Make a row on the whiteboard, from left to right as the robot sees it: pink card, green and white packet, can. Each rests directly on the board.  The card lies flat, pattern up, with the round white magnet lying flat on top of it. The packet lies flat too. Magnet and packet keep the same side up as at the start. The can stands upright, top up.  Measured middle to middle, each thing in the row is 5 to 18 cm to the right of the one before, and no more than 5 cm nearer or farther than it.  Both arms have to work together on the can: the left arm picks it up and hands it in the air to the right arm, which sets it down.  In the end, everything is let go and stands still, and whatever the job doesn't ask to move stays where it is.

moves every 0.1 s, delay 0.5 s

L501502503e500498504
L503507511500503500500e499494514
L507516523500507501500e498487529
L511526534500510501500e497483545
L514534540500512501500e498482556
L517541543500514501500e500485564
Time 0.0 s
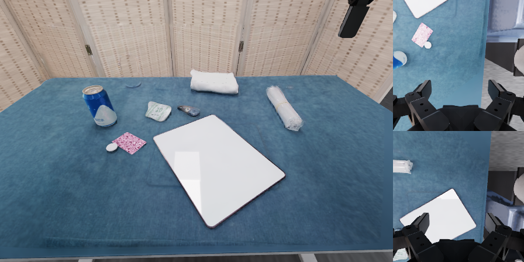C539 R552516309499600497501497400085e555429193 L429514305502600498503498400085e430429189

L521548543501516501500e502490570
L525555541501517501500e505496574
L526560536500516500500e508503574
L526562531500516500500e510510572
L527560525501515500500e511515565
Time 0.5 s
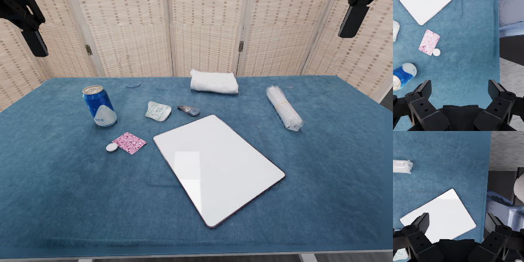C539 R552516309499600497501497400085e555429193 L434527319500600499486499401085e429424207

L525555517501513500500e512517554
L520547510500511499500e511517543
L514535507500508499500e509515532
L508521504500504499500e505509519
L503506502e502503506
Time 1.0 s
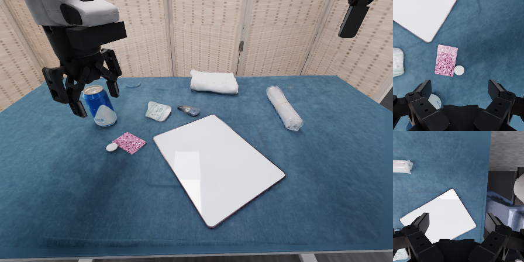C539 R552516309499600497501497400085e555429193 L448557337499600499456499410085e433424243

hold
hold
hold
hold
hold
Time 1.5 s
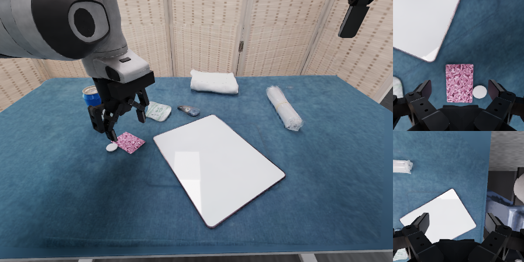C539 R552516309499600497501497400085e555429193 L456576341500600500443500418085e437431261

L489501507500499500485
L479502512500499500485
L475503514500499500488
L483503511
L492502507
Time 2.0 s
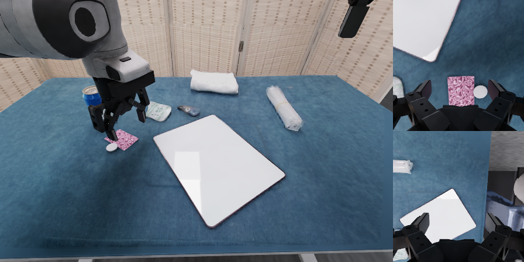C539 R552516309499600497501497400085e555429193 L456576341500600500443500418085e437431262

L492501506
L490502506500499500500
L491502506
L494502505
L495502504
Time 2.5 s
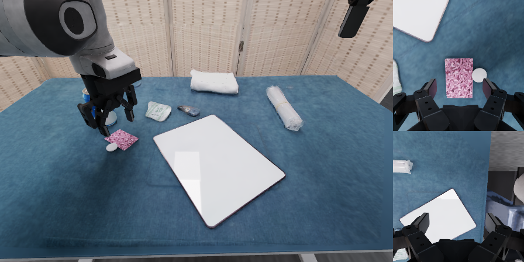C539 R552516309499600497501497400085e555429193 L447576346500600500444500417070e435432264

L493502504
L493502504
L496502503
L499501502
hold
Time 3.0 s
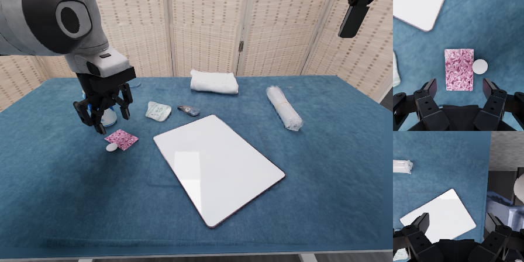C539 R552516309499600497501497400085e555429193 L444576348500600500445500416070e434433265

hold
hold
hold
L500516502
L499530502
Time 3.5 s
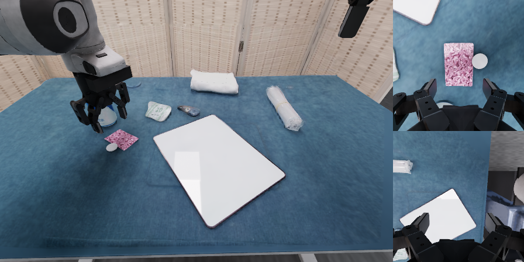C539 R552516309499600497501497400085e555429193 L441576349500600500445500416070e434434267

L499528502
L499513502
L500500502
L500504500
L500507499
L500505500
L500501501500500500493
L500500500500500500493
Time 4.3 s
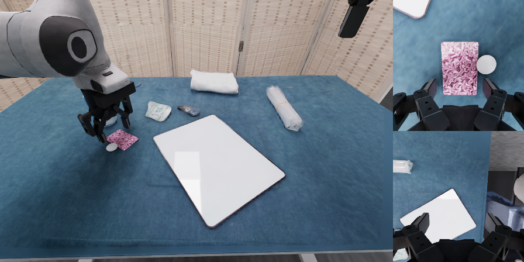C539 R552516309499600497501497400085e555429193 L441586350500600500445500416070e434438273

L500500500500500500490
L500500500500500500494
L500500500500500500490
L500500499500500500494
L499501499500500500485
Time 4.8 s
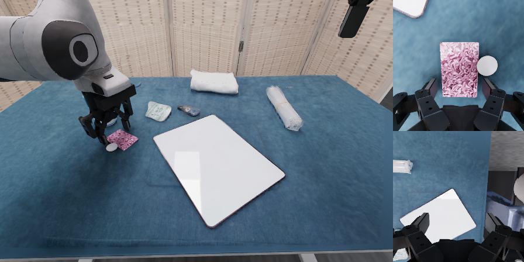C539 R552516309499600497501497400085e555429193 L441587350500600500445500416065e434439274

L499502498500500500489
L500501500500500500490
L501500502500500500490
L503497504500500500490
L504494505
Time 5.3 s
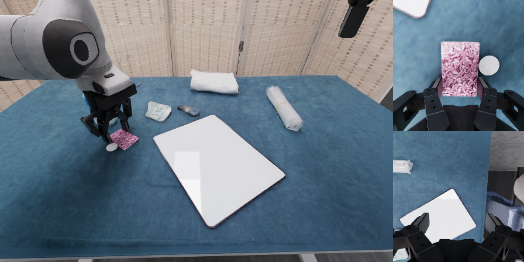C539 R552516309499600497501497400085e555429193 L442587350500600500445500417051e434439274

L508483504
L510474500
L512476497
L511485496
L506497498
L502498501
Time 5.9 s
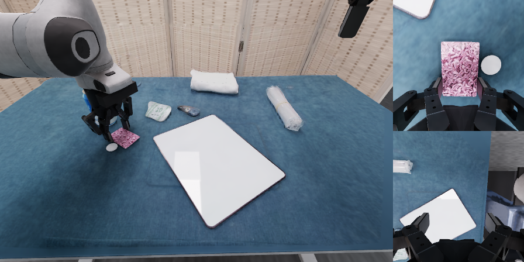C539 R552516309499600497501497400085e555429193 L442586351500600500445500416051e435439273

L499498501
L500498501
L500498501
L500498501
L500498501
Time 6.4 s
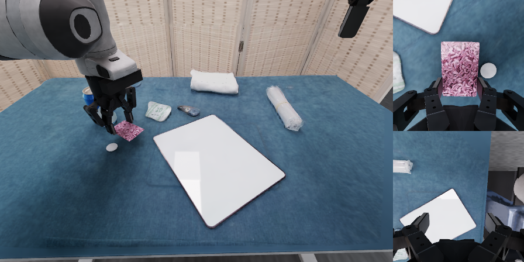C539 R552515309499600497501497400085e555429193 L447579350500600500445500416051e435435268

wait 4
L515500496500505500490
L530500493500510500490
L529500493500508500490
L525500494500508500490
L524501494500511500490
L531501492500511500490
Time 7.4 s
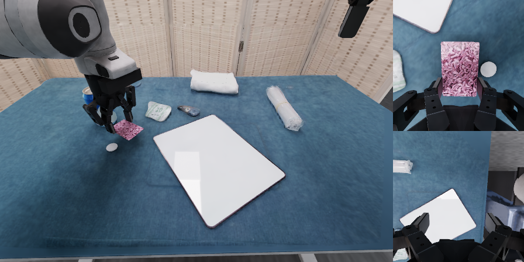C539 R552515309499600497501497400085e555429193 L447578350500600500444500417051e436435268

L532501492500510500490
L530501493500511500490
L528501494500510500490
L530507494500510500490
L529512494499512500490
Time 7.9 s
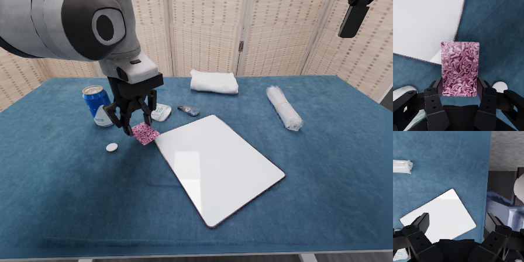C539 R552515309499600497501497400085e555429193 L462578347500600500429500429051e439435267

L523511496499509500490
L511508500500503499490
L500507502
L498510501
L501511500
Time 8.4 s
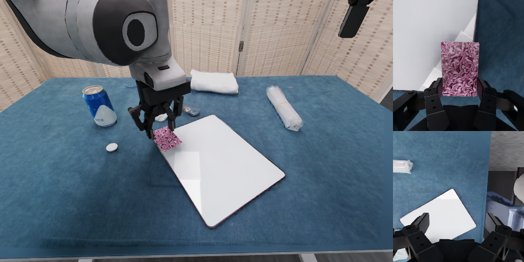C539 R552515309499600497501497400085e555429193 L478579342499600500417500445051e444435267

L502506501
L501504501
L500502501500500500516
L500502501500500500516
L501501501500500500515
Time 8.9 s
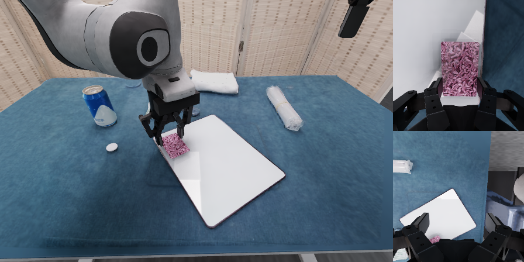C539 R552515309499600497501497400085e555429193 L482584341500600500414500449051e446438270

L501501501500500500507
L497487500
L493473500
L488471498
L487481496
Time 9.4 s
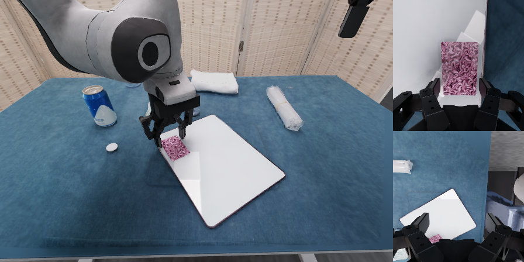C539 R552515309499600497501497400085e555429193 L482585341500600500414500449063e446438270

L493498496
hold
L503499499
hold
hold
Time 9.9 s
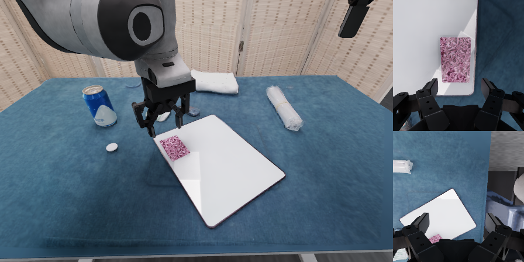C539 R552515309499600497501497400085e555429193 L479576342500600500414500449066e443434265

hold
L489500500e497499499
L461500500e489496495
L430501497e480492491
L415501492e476490487
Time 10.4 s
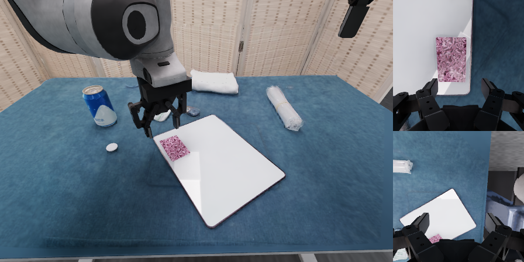C539 R552515309499600497501497400085e555429193 L478576341500600500414500449066e442434264

L427501486e480491487
L457500488e488494490
L487500495e496498496
hold
L503500501
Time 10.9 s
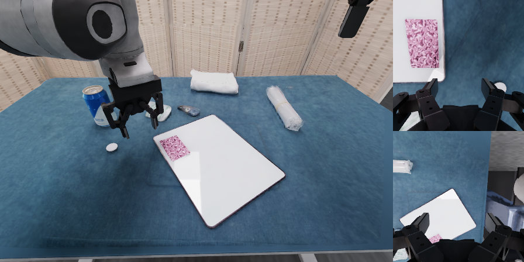C539 R552515309499600497501497400085e555429193 L458576341500600499414500449066e438432262

hold
hold
hold
hold
hold
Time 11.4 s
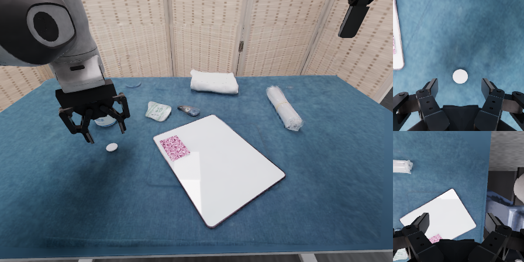C539 R552515309499600497501497400085e555429193 L443576337500600500414500449066e433430259

hold
L500514500500500500484
L499528499500500500484
L499524500500500500488
L500511501
L500500502
L500503499
L500505499
L500502501501501501460
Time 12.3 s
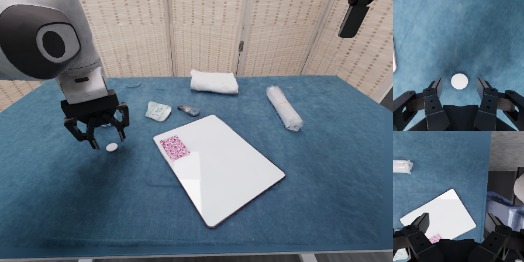C539 R552515309499600497501497400085e555429193 L442583336500600499414500449051e433432264

L500500501501500501460
L500500500501500500460
L500500499500500500463
L500500499500500500472
L500500499500500500472
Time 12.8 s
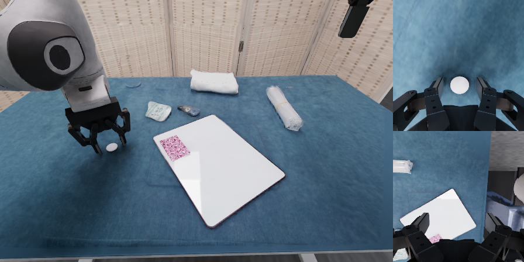C539 R552516309499600497501497400085e555429193 L442586337500600499414500449049e433434267

L503486499500500500472
L507472499
L512470500
L514480499
L508497499
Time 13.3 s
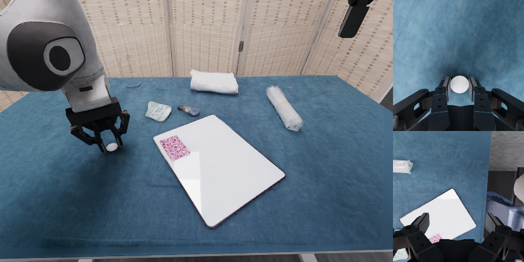C539 R552516309499600497501497400085e555429193 L442586337500600500414500449028e433434266

L502499500
L499499501
hold
hold
hold
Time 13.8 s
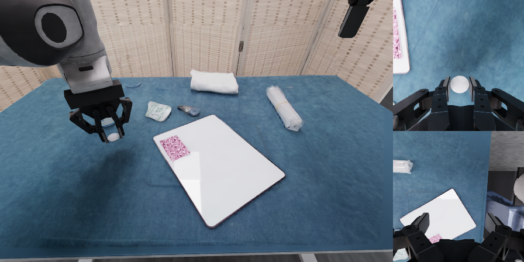C539 R552516309499600497501497400085e555429193 L447576337500600500414500450028e434430259

L516499501500494500490
L531500500500489500490
L532500500500490500490
L528501501500490500490
L526500502500488500490
L531500501500489500490
L534501500500489500490
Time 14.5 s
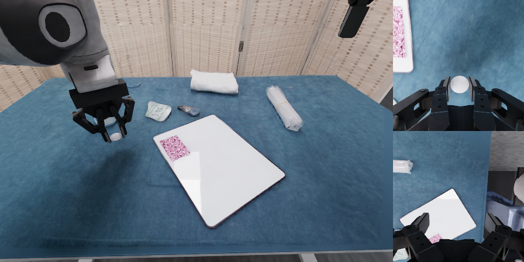C539 R552516309499600497501497400085e555429193 L450576337500600500417500444028e435430259

L531501501500487501490
L529501501499488501490
L531504501500489501490
L529508502500487500490
L525509501500489500490
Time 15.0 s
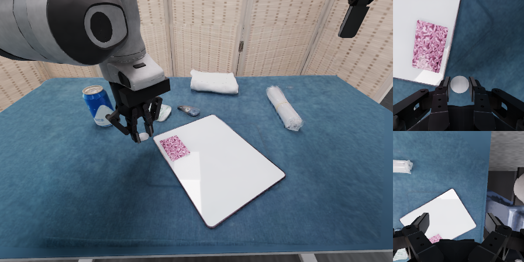C539 R552516309499600497501497400085e555429193 L467576337500600500430501429028e440431260

L515509501500495500490
L503509502
L498510502
L500510501
L501506501
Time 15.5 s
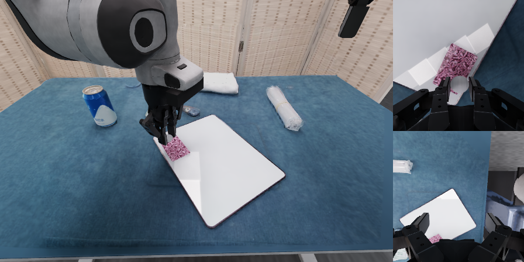C539 R552516309499600497501497400085e555429193 L483578336500600500448500415028e446434263

L500504501
L500502501500499500518
L500501502500499500518
L500500502501500500518
L500501501500500501512
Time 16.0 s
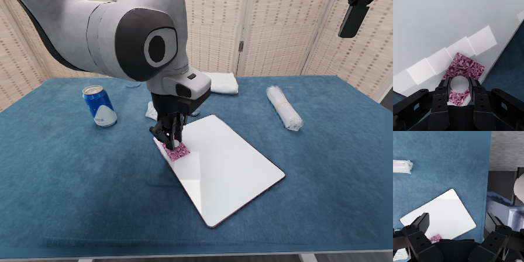C539 R552516309499600497501497400085e555429193 L485583336500600499450500413028e449436266

L498487503500500501540
L496472507500500500539
L494470511500500500539
L493482510500500500533
L498498506500500500524
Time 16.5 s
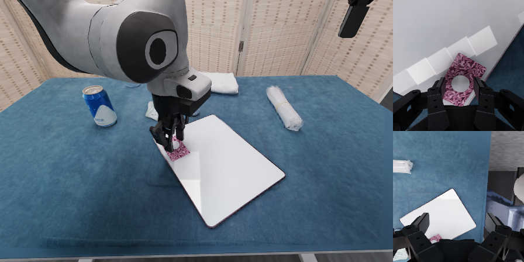C539 R552516309499600497501497400085e555429193 L485583337500600500451500413045e449436266

L500501502500500500515
L500500500500500500506
hold
hold
L499500506e500502503
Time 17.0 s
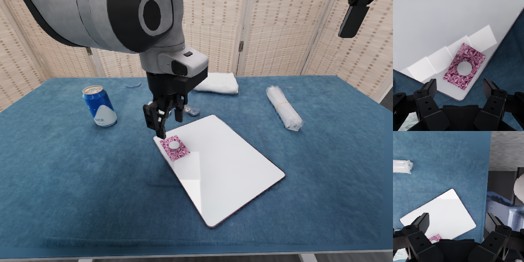C539 R552516309499600497501497400085e555429193 L483574341500600500451500413075e446433262

L495500523e500507512
L488501546e500515524
L479503563500499500500e498523534
L474504569e496527537
L470504565499499500500e494528536
L470503558e493528531
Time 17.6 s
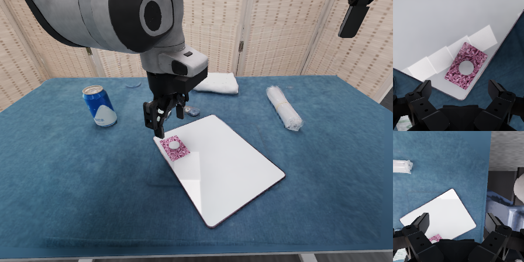C539 R552516309499600497501497400085e555429193 L483574343500600500451500413085e446435264

L474503545e493523524
L484502526500499500500e495515514
L495501509e499505505
hold
hold
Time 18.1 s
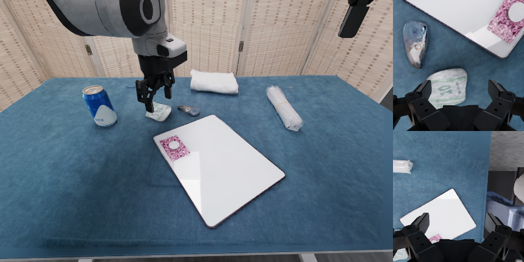C539 R552516309499600497501497400085e555429193 L470575374500600500453500412085e444445279

hold
hold
hold
hold
L501515499497501502500
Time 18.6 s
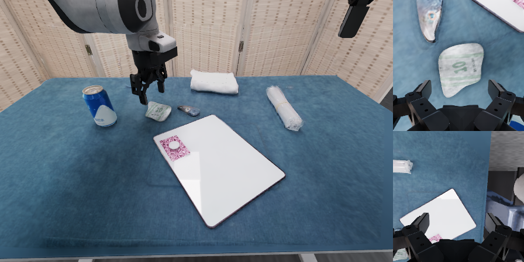C539 R552516309499600497501497400085e555429193 L465576383500600500453500412085e443451285

L502530499494502503500
L503530502494501503500
L501519504
L498508502
L497508498502501500500
L497509496
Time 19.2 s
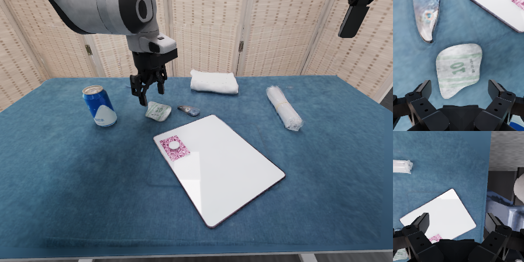C539 R552516309499600497501497400085e555429193 L465579382498600497453497412085e443452286

L498506497505500497500
L499502500508500496500
L499503499506500497500
L500503498
hold
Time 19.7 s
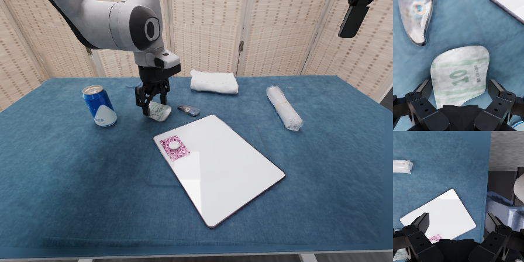C539 R552516309499600497501497400085e555429193 L465588382497600494452493412085e445458290

hold
L500502500500500500495
L500502501500500500495
L500501501500500500491
L501502502500500499495
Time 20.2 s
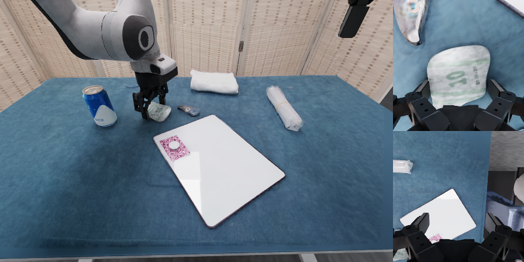C539 R552516309499600497501497400085e555429193 L464589382500600502452502412085e443456289

L501502502501500499486
L500503501500500500490
L503489498501501500490
L506474495501501500490
L512466485
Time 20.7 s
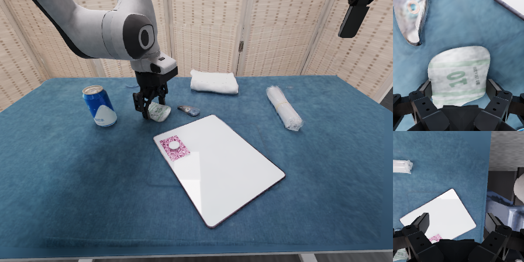C539 R552516309499600497501497400085e555429193 L464589382500600501452501412077e443456289

L515469478
L513484482
L508490488
L501494496
L499497497
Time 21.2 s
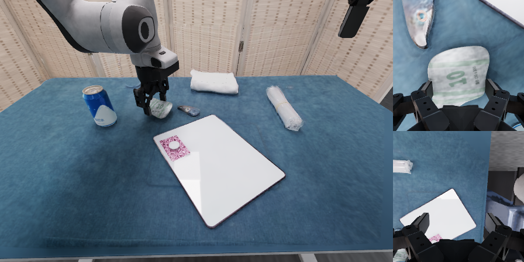C539 R552516309499600497501497400085e555429193 L467582381501600502452502412075e443453286

L499499498
hold
hold
hold
L514500489499504500490e505497496
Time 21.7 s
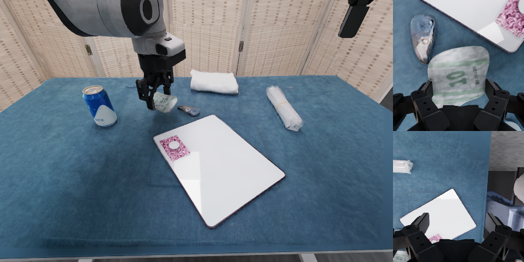C539 R552516309499600497501497400085e555429193 L471575375501600502452502412075e444446280

L549505461499515500490e517491486
L584509425499528501490e529485472
L594511400500533501490e533481463
L571509404500530501490e525482464
L535505439500520500490e512489476
L507502480500507500490e503496492
L496500503
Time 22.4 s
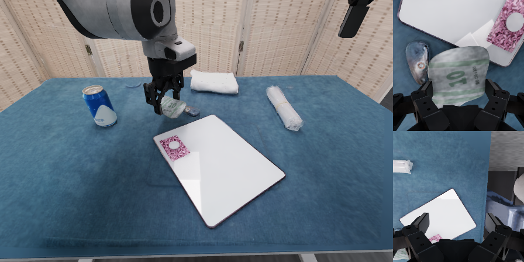C539 R552516309499600497501497400085e555429193 L484576364501600500438500422075e447444277

L497500505
hold
L502501499
hold
hold
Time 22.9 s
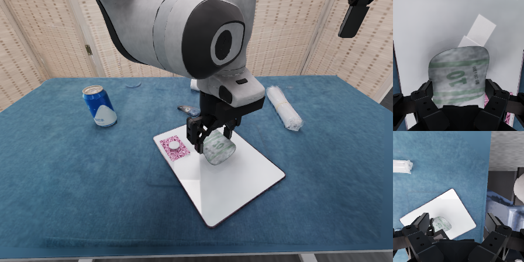C539 R552516309499600497501497400085e555429193 L510580331499600500414499449075e458438264

hold
hold
hold
L500509500
L500519500
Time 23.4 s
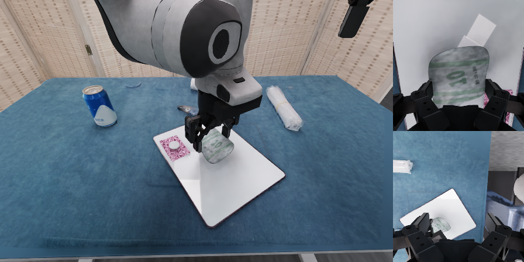C539 R552516309499600497501497400085e555429193 L510580332499600500414499449075e458438265

L501519500
L500512501
L500502502
L499501501
L499502500501500500514
L500501500501500500510
L499501500501500500510
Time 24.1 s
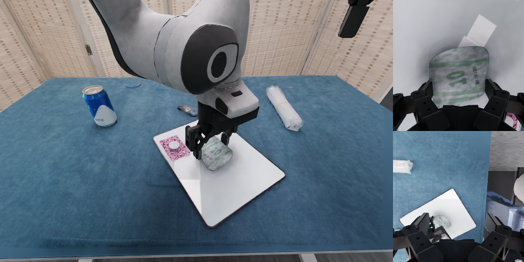C539 R552516309499600497501497400085e555429193 L510586331500600499414499449075e459441268

hold
L492482504
L486464506
L473454510
L466461512
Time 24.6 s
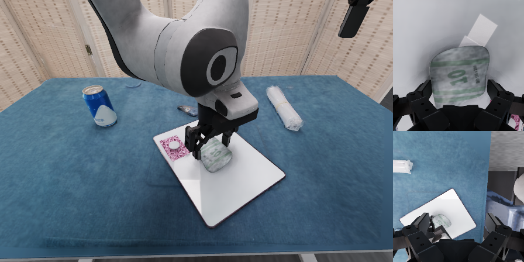C539 R552516309499600497501497400085e555429193 L510587331500600500414500449084e459441267

L471477510
L481483507
L494491501
L499497499
L500502498
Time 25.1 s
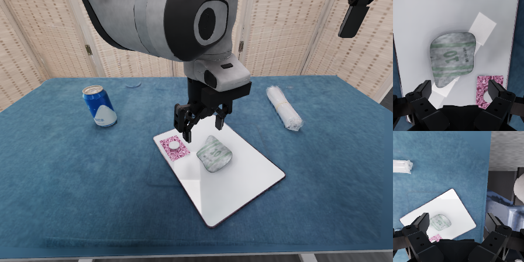C539 R552516309499600497501497400085e555429193 L502573335500600501414500449085e453435262

hold
hold
hold
L488497511500497500500e496501503
L453490537500488500500e487501509
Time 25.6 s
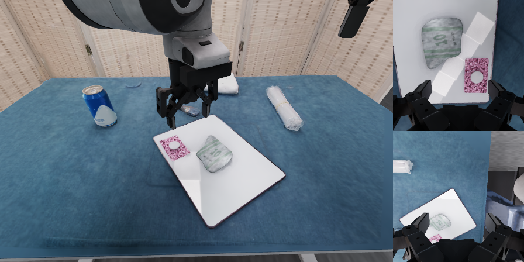C539 R552516309499600497501497400085e555429193 L496567338500600500414500449085e448432259

L405481565499479500500e474502515
L367474573499473500500e465503517
L360473558499473500500e463503514
L381476535499478500500e469503509
L425485517499486500500e481502505
L475495505500495500500e494501502
L505501500
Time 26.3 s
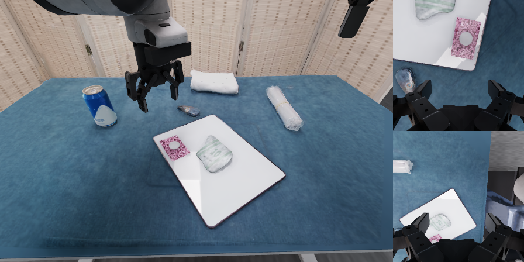C539 R552516309499600497501497400085e555429193 L468562356500600501428500430085e442432262

L507502500
L497499500
L497499500
hold
hold
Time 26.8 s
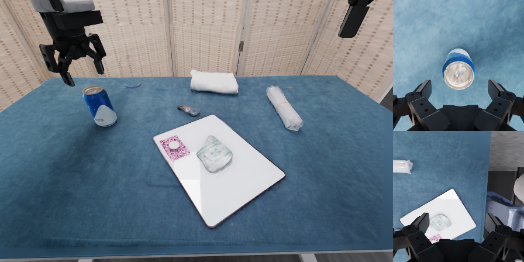C539 R552516309499600497501497400085e555429193 L425553370500600500450500413085e430433266

hold
hold
L498515499
L498530499
L498531500
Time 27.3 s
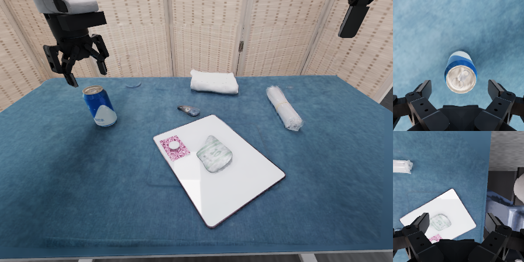C539 R552516309499600497501497400085e555429193 L426554370500600500450500413085e430434266

L500522502
L500513501
L500510500500500500460
L500508501500500500460
L501500501500500500460
L501498501500500500460
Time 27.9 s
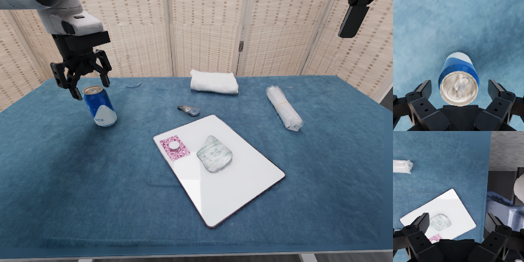C539 R552516309499600497501497400085e555429193 L425563369500600500451500413085e430436270

L501500499500500500460
L501500499500500500460
L504485498500500500460
L508471496
L516463493
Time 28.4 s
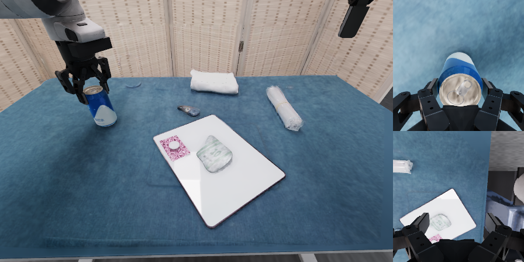C539 R552516309499600497501497400085e555429193 L425566370499600500451500413062e431437272

L521470490
L519484492
L512489495
L502492499
L500496499
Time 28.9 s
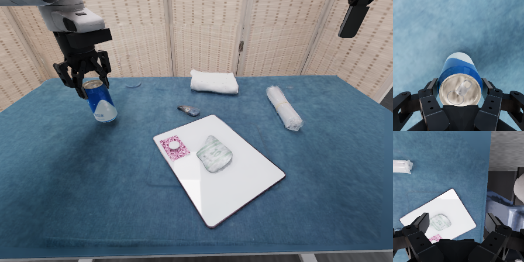C539 R552516309499600497501497400085e555429193 L428559369500600500451500413062e431435269

hold
hold
L499498502
L499498502
hold
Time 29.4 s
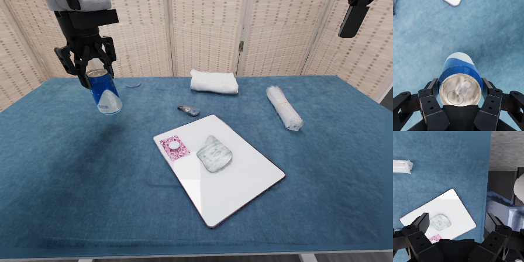C539 R552516309499600497501497400085e555429193 L435552366500600499451499413062e432431262

hold
hold
R499507502500500505500 L514500494
R498513504500500509500 L528500488500498500490
R498516506500500510500 L533500486
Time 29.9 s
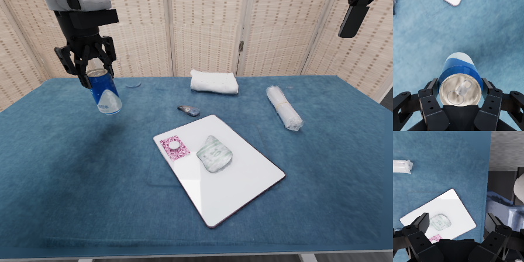C539 R552516309499600497501497400085e555429193 L435552366500600500451500413062e432431262

R497514506500500509500 L529499487501498500490
R495512505501500509500 L526500488501497500490
R497513505501500510500 L532500485500497500490
R498510503500500506500 L523500490
R498509504500500506500 L520499492
R497510505500500507500 L522499490501498500490
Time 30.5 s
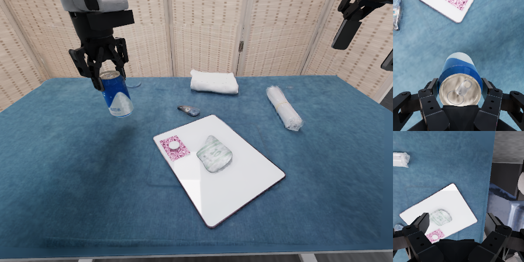C539 R552520310488599497501497400085e557428196 L445552362500600499453499412062e434430259

R498514506500500510500 L535499484501497500490
R498510504500500506500 L524500489
R497508505501500506500 L518500492
R496510504501500508500 L521500491500498500490
R498515505500500510500 L535500485500497500490
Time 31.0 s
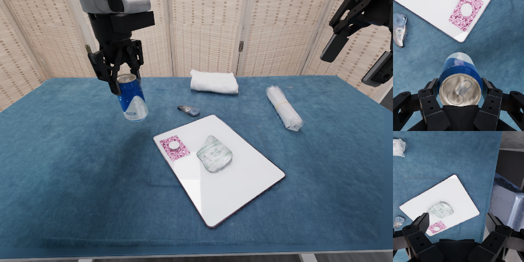C539 R551525312475597498501498400085e559427200 L457552356500600499456499410062e437429256

R499511504500500506500 L524500489
R497508505500500506500 L518499492
R497509505501500508500 L521499490500498500490
R499515505500500510500 L536500484500497499490
R499510505500500506500 L524500489
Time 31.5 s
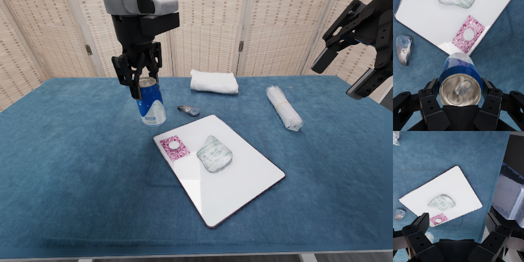C539 R550531314462592498501498400085e562425205 L472552350500600500459500409062e439428254

R497507505500500506500 L518500492
R497508506501500508500 L522499491500498500490
R499515505500500510500 L537499484500497500490
R499510505500500506500 L525500490
R497507505500500506500 L518501494
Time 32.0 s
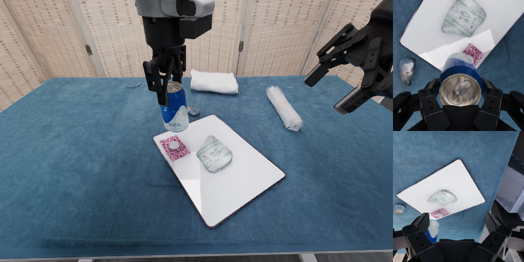C539 R549537315450587498501498400085e564423214 L486552343500600500462500407062e442428252

R496508505501500508500 L521501492500498500490
R499515505500500510500 L536500485500497500490
R500511505500500506500 L525500489
R498507505500500506500 L519501494
R497508505501500508500 L522501493500498500490
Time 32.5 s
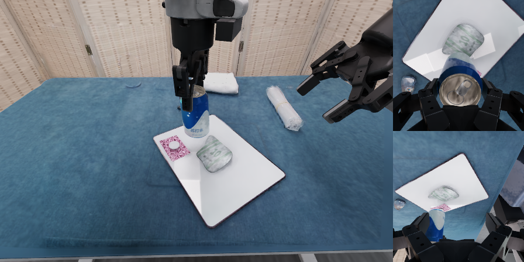C539 R548542317440580499501499400085e565422224 L498552338500600500465500406062e445428251

R498515505500500510500 L536501485500497500490
R499511505500500506500 L525500489
R498507505500500506500 L518500493
R498506504501500507500 L518500495500498500490
R500511504500500508500 L527501489
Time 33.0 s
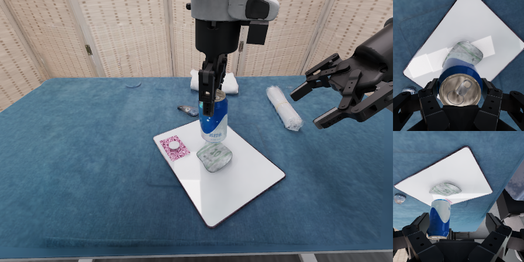C539 R547546319430571499501500400085e564423234 L510552333500600500469500405062e448429252

R500511505500500506500 L524501490500498500490
R499504504501500504500 L511501497
R500504503501500503500 L508500498
R499505502500500504500 L510500496
R499506503500500504500 L512500495
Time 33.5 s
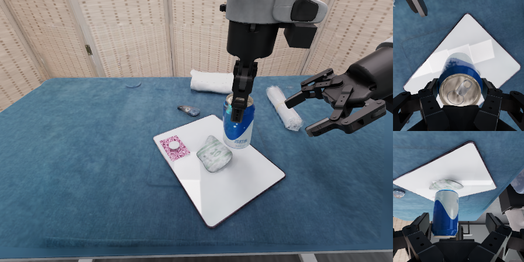C539 R546552320421561499501500400085e562424247 L524552327500600500472500404062e451430252

R500506503500500504500 L509501497
R500504503500500503500 L506501498500499500490
R499504502500500503500 L507501498
R499505503500500503500 L508500497
R499504502500500503500 L508501497
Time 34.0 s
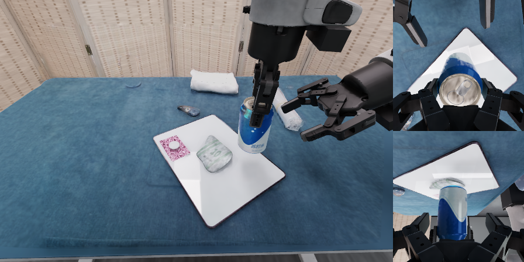C539 R545555322417555499501500400085e560427256 L530552324500600500473500404062e454431253

R501503502 L504501499
hold
hold
hold
hold
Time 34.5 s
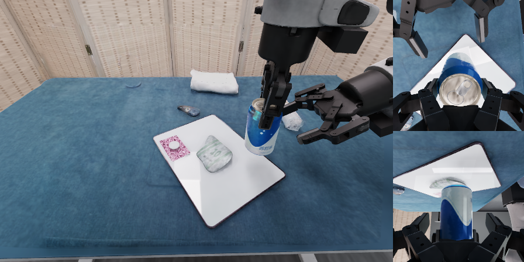C539 R545557322414551499501500400085e560429262 L534552323500600500474500403062e455432253

R488502500
R479505499
R475507499
R482506499
R488503500
R491503499
R491503500
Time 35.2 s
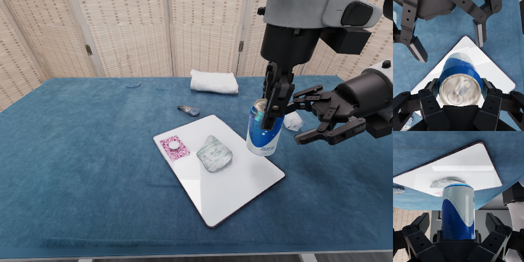C539 R543558323413549499501500400085e559430264 L535552323500600500474500403062e456432254

R492503500
R493503500
R493503499
R493503499
R495502500
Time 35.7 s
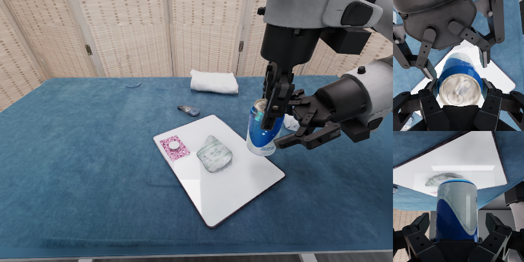C539 R534560322413550499501500400085e557430263 L535552323500600500474500403062e456432254

R498502500500501500460
R500501500500501500460
R501501499500500500460
R501501500501500499460
R501501499500500500460
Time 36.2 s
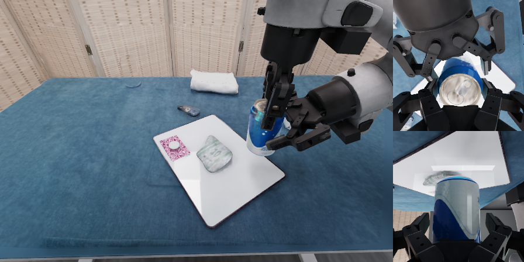C539 R531561322413550499501500400085e556430263 L535552323500600500474500403062e456432254

R500501499500500500460
R500501499500500500460
L500500500500499500524
L500500500500499500524
L500500500500499500524
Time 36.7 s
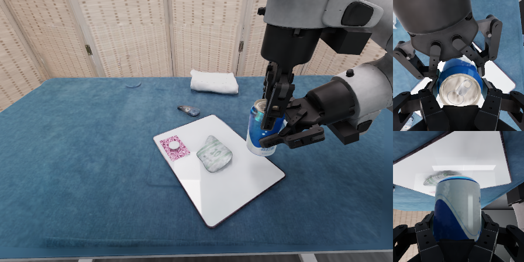C539 R531561323413549500500500400062e556430263 L535552323500600500474500403062e456432254

L499500499500500500516
R500505503 L499492498499500500507
R500514501 L499482499
R500521500 L499476499
R499519501 L499480499
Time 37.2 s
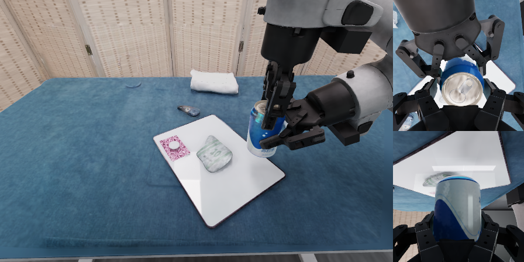C539 R531562322413550500500500400062e556430264 L535552323500600500475500403073e456432253

R499513503 L500487498
R500507502 L501493499
R500506500 L500493499
R499506501 L500493499
R499507501 L500491499
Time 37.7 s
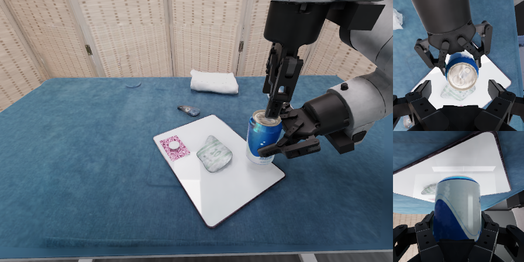C539 R531568322413550500500500400062e554433269 L534544323500600500475500403085e454430251

R499507501 L500492499
R500503501 L500495499
R500502501 L500496499
R500503501 L500494499
R499503500 L500495499
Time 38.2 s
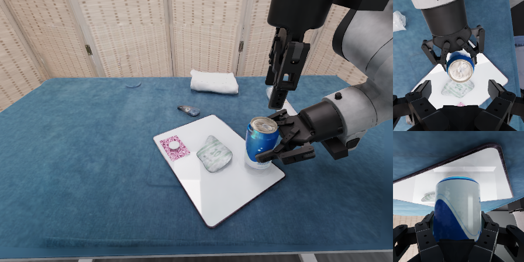C539 R531573322413550500500500400062e554436274 L535540323500600500475500403085e453429249

L499498499
hold
hold
hold
hold
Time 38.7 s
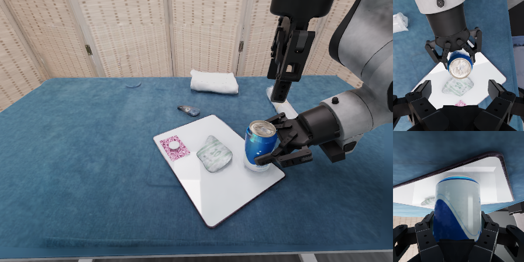C539 R531575322413550500500500400062e553437276 L535537323500600500475500403085e452429249

hold
R500501500500500499523
R500501500500500499523
R500501500500500499523
R500500500500500500517
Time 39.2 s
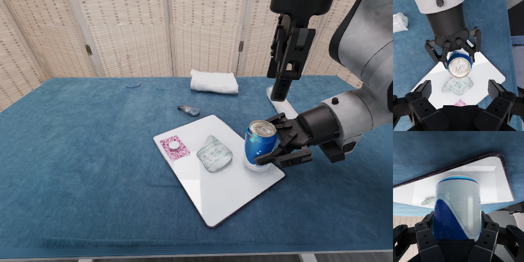C539 R531575322413549500500500400062e553438276 L534537323500600500475500403085e452429248

R514488500500500500507
R527475500
R539462500
R540459499
R530471498
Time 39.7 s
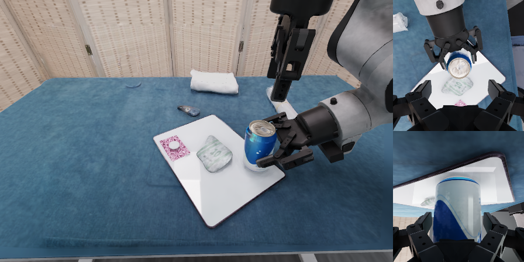C539 R530575322413550500500500400081e554437275 L534537323500600500475500403085e452429248

R521479499
R509491498
R503496499
hold
hold
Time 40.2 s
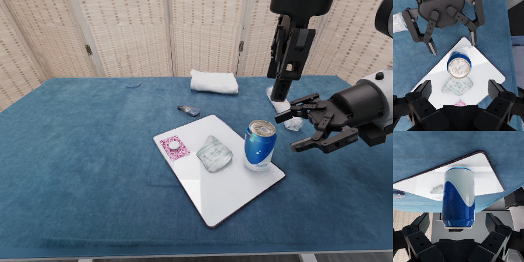C539 R546561323413550501499501400085e560432267 L534537323500600500475500403085e452429248

hold
hold
hold
hold
hold
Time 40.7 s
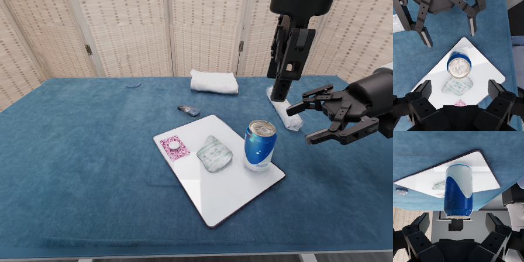C539 R549557323413550500500500400085e561430264 L534537323500600500475500403085e452429248

hold
hold
hold
hold
hold
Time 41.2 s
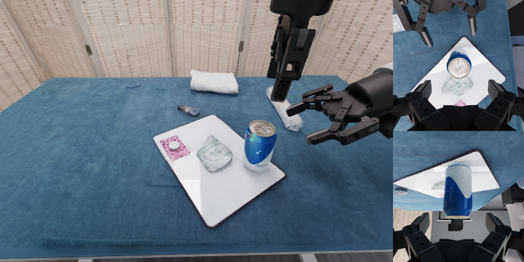C539 R549557323413550500500500400085e561430264 L534537323500600500475500403085e452429248

hold
hold
hold
hold
hold
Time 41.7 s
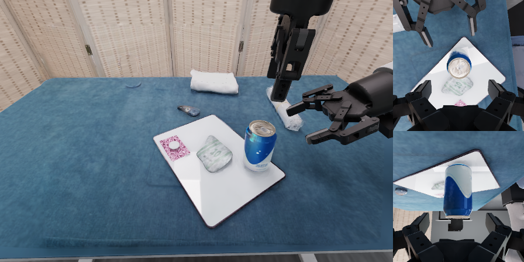C539 R549557323413550500500500400085e561430264 L534537323500600500475500403085e452429248

done
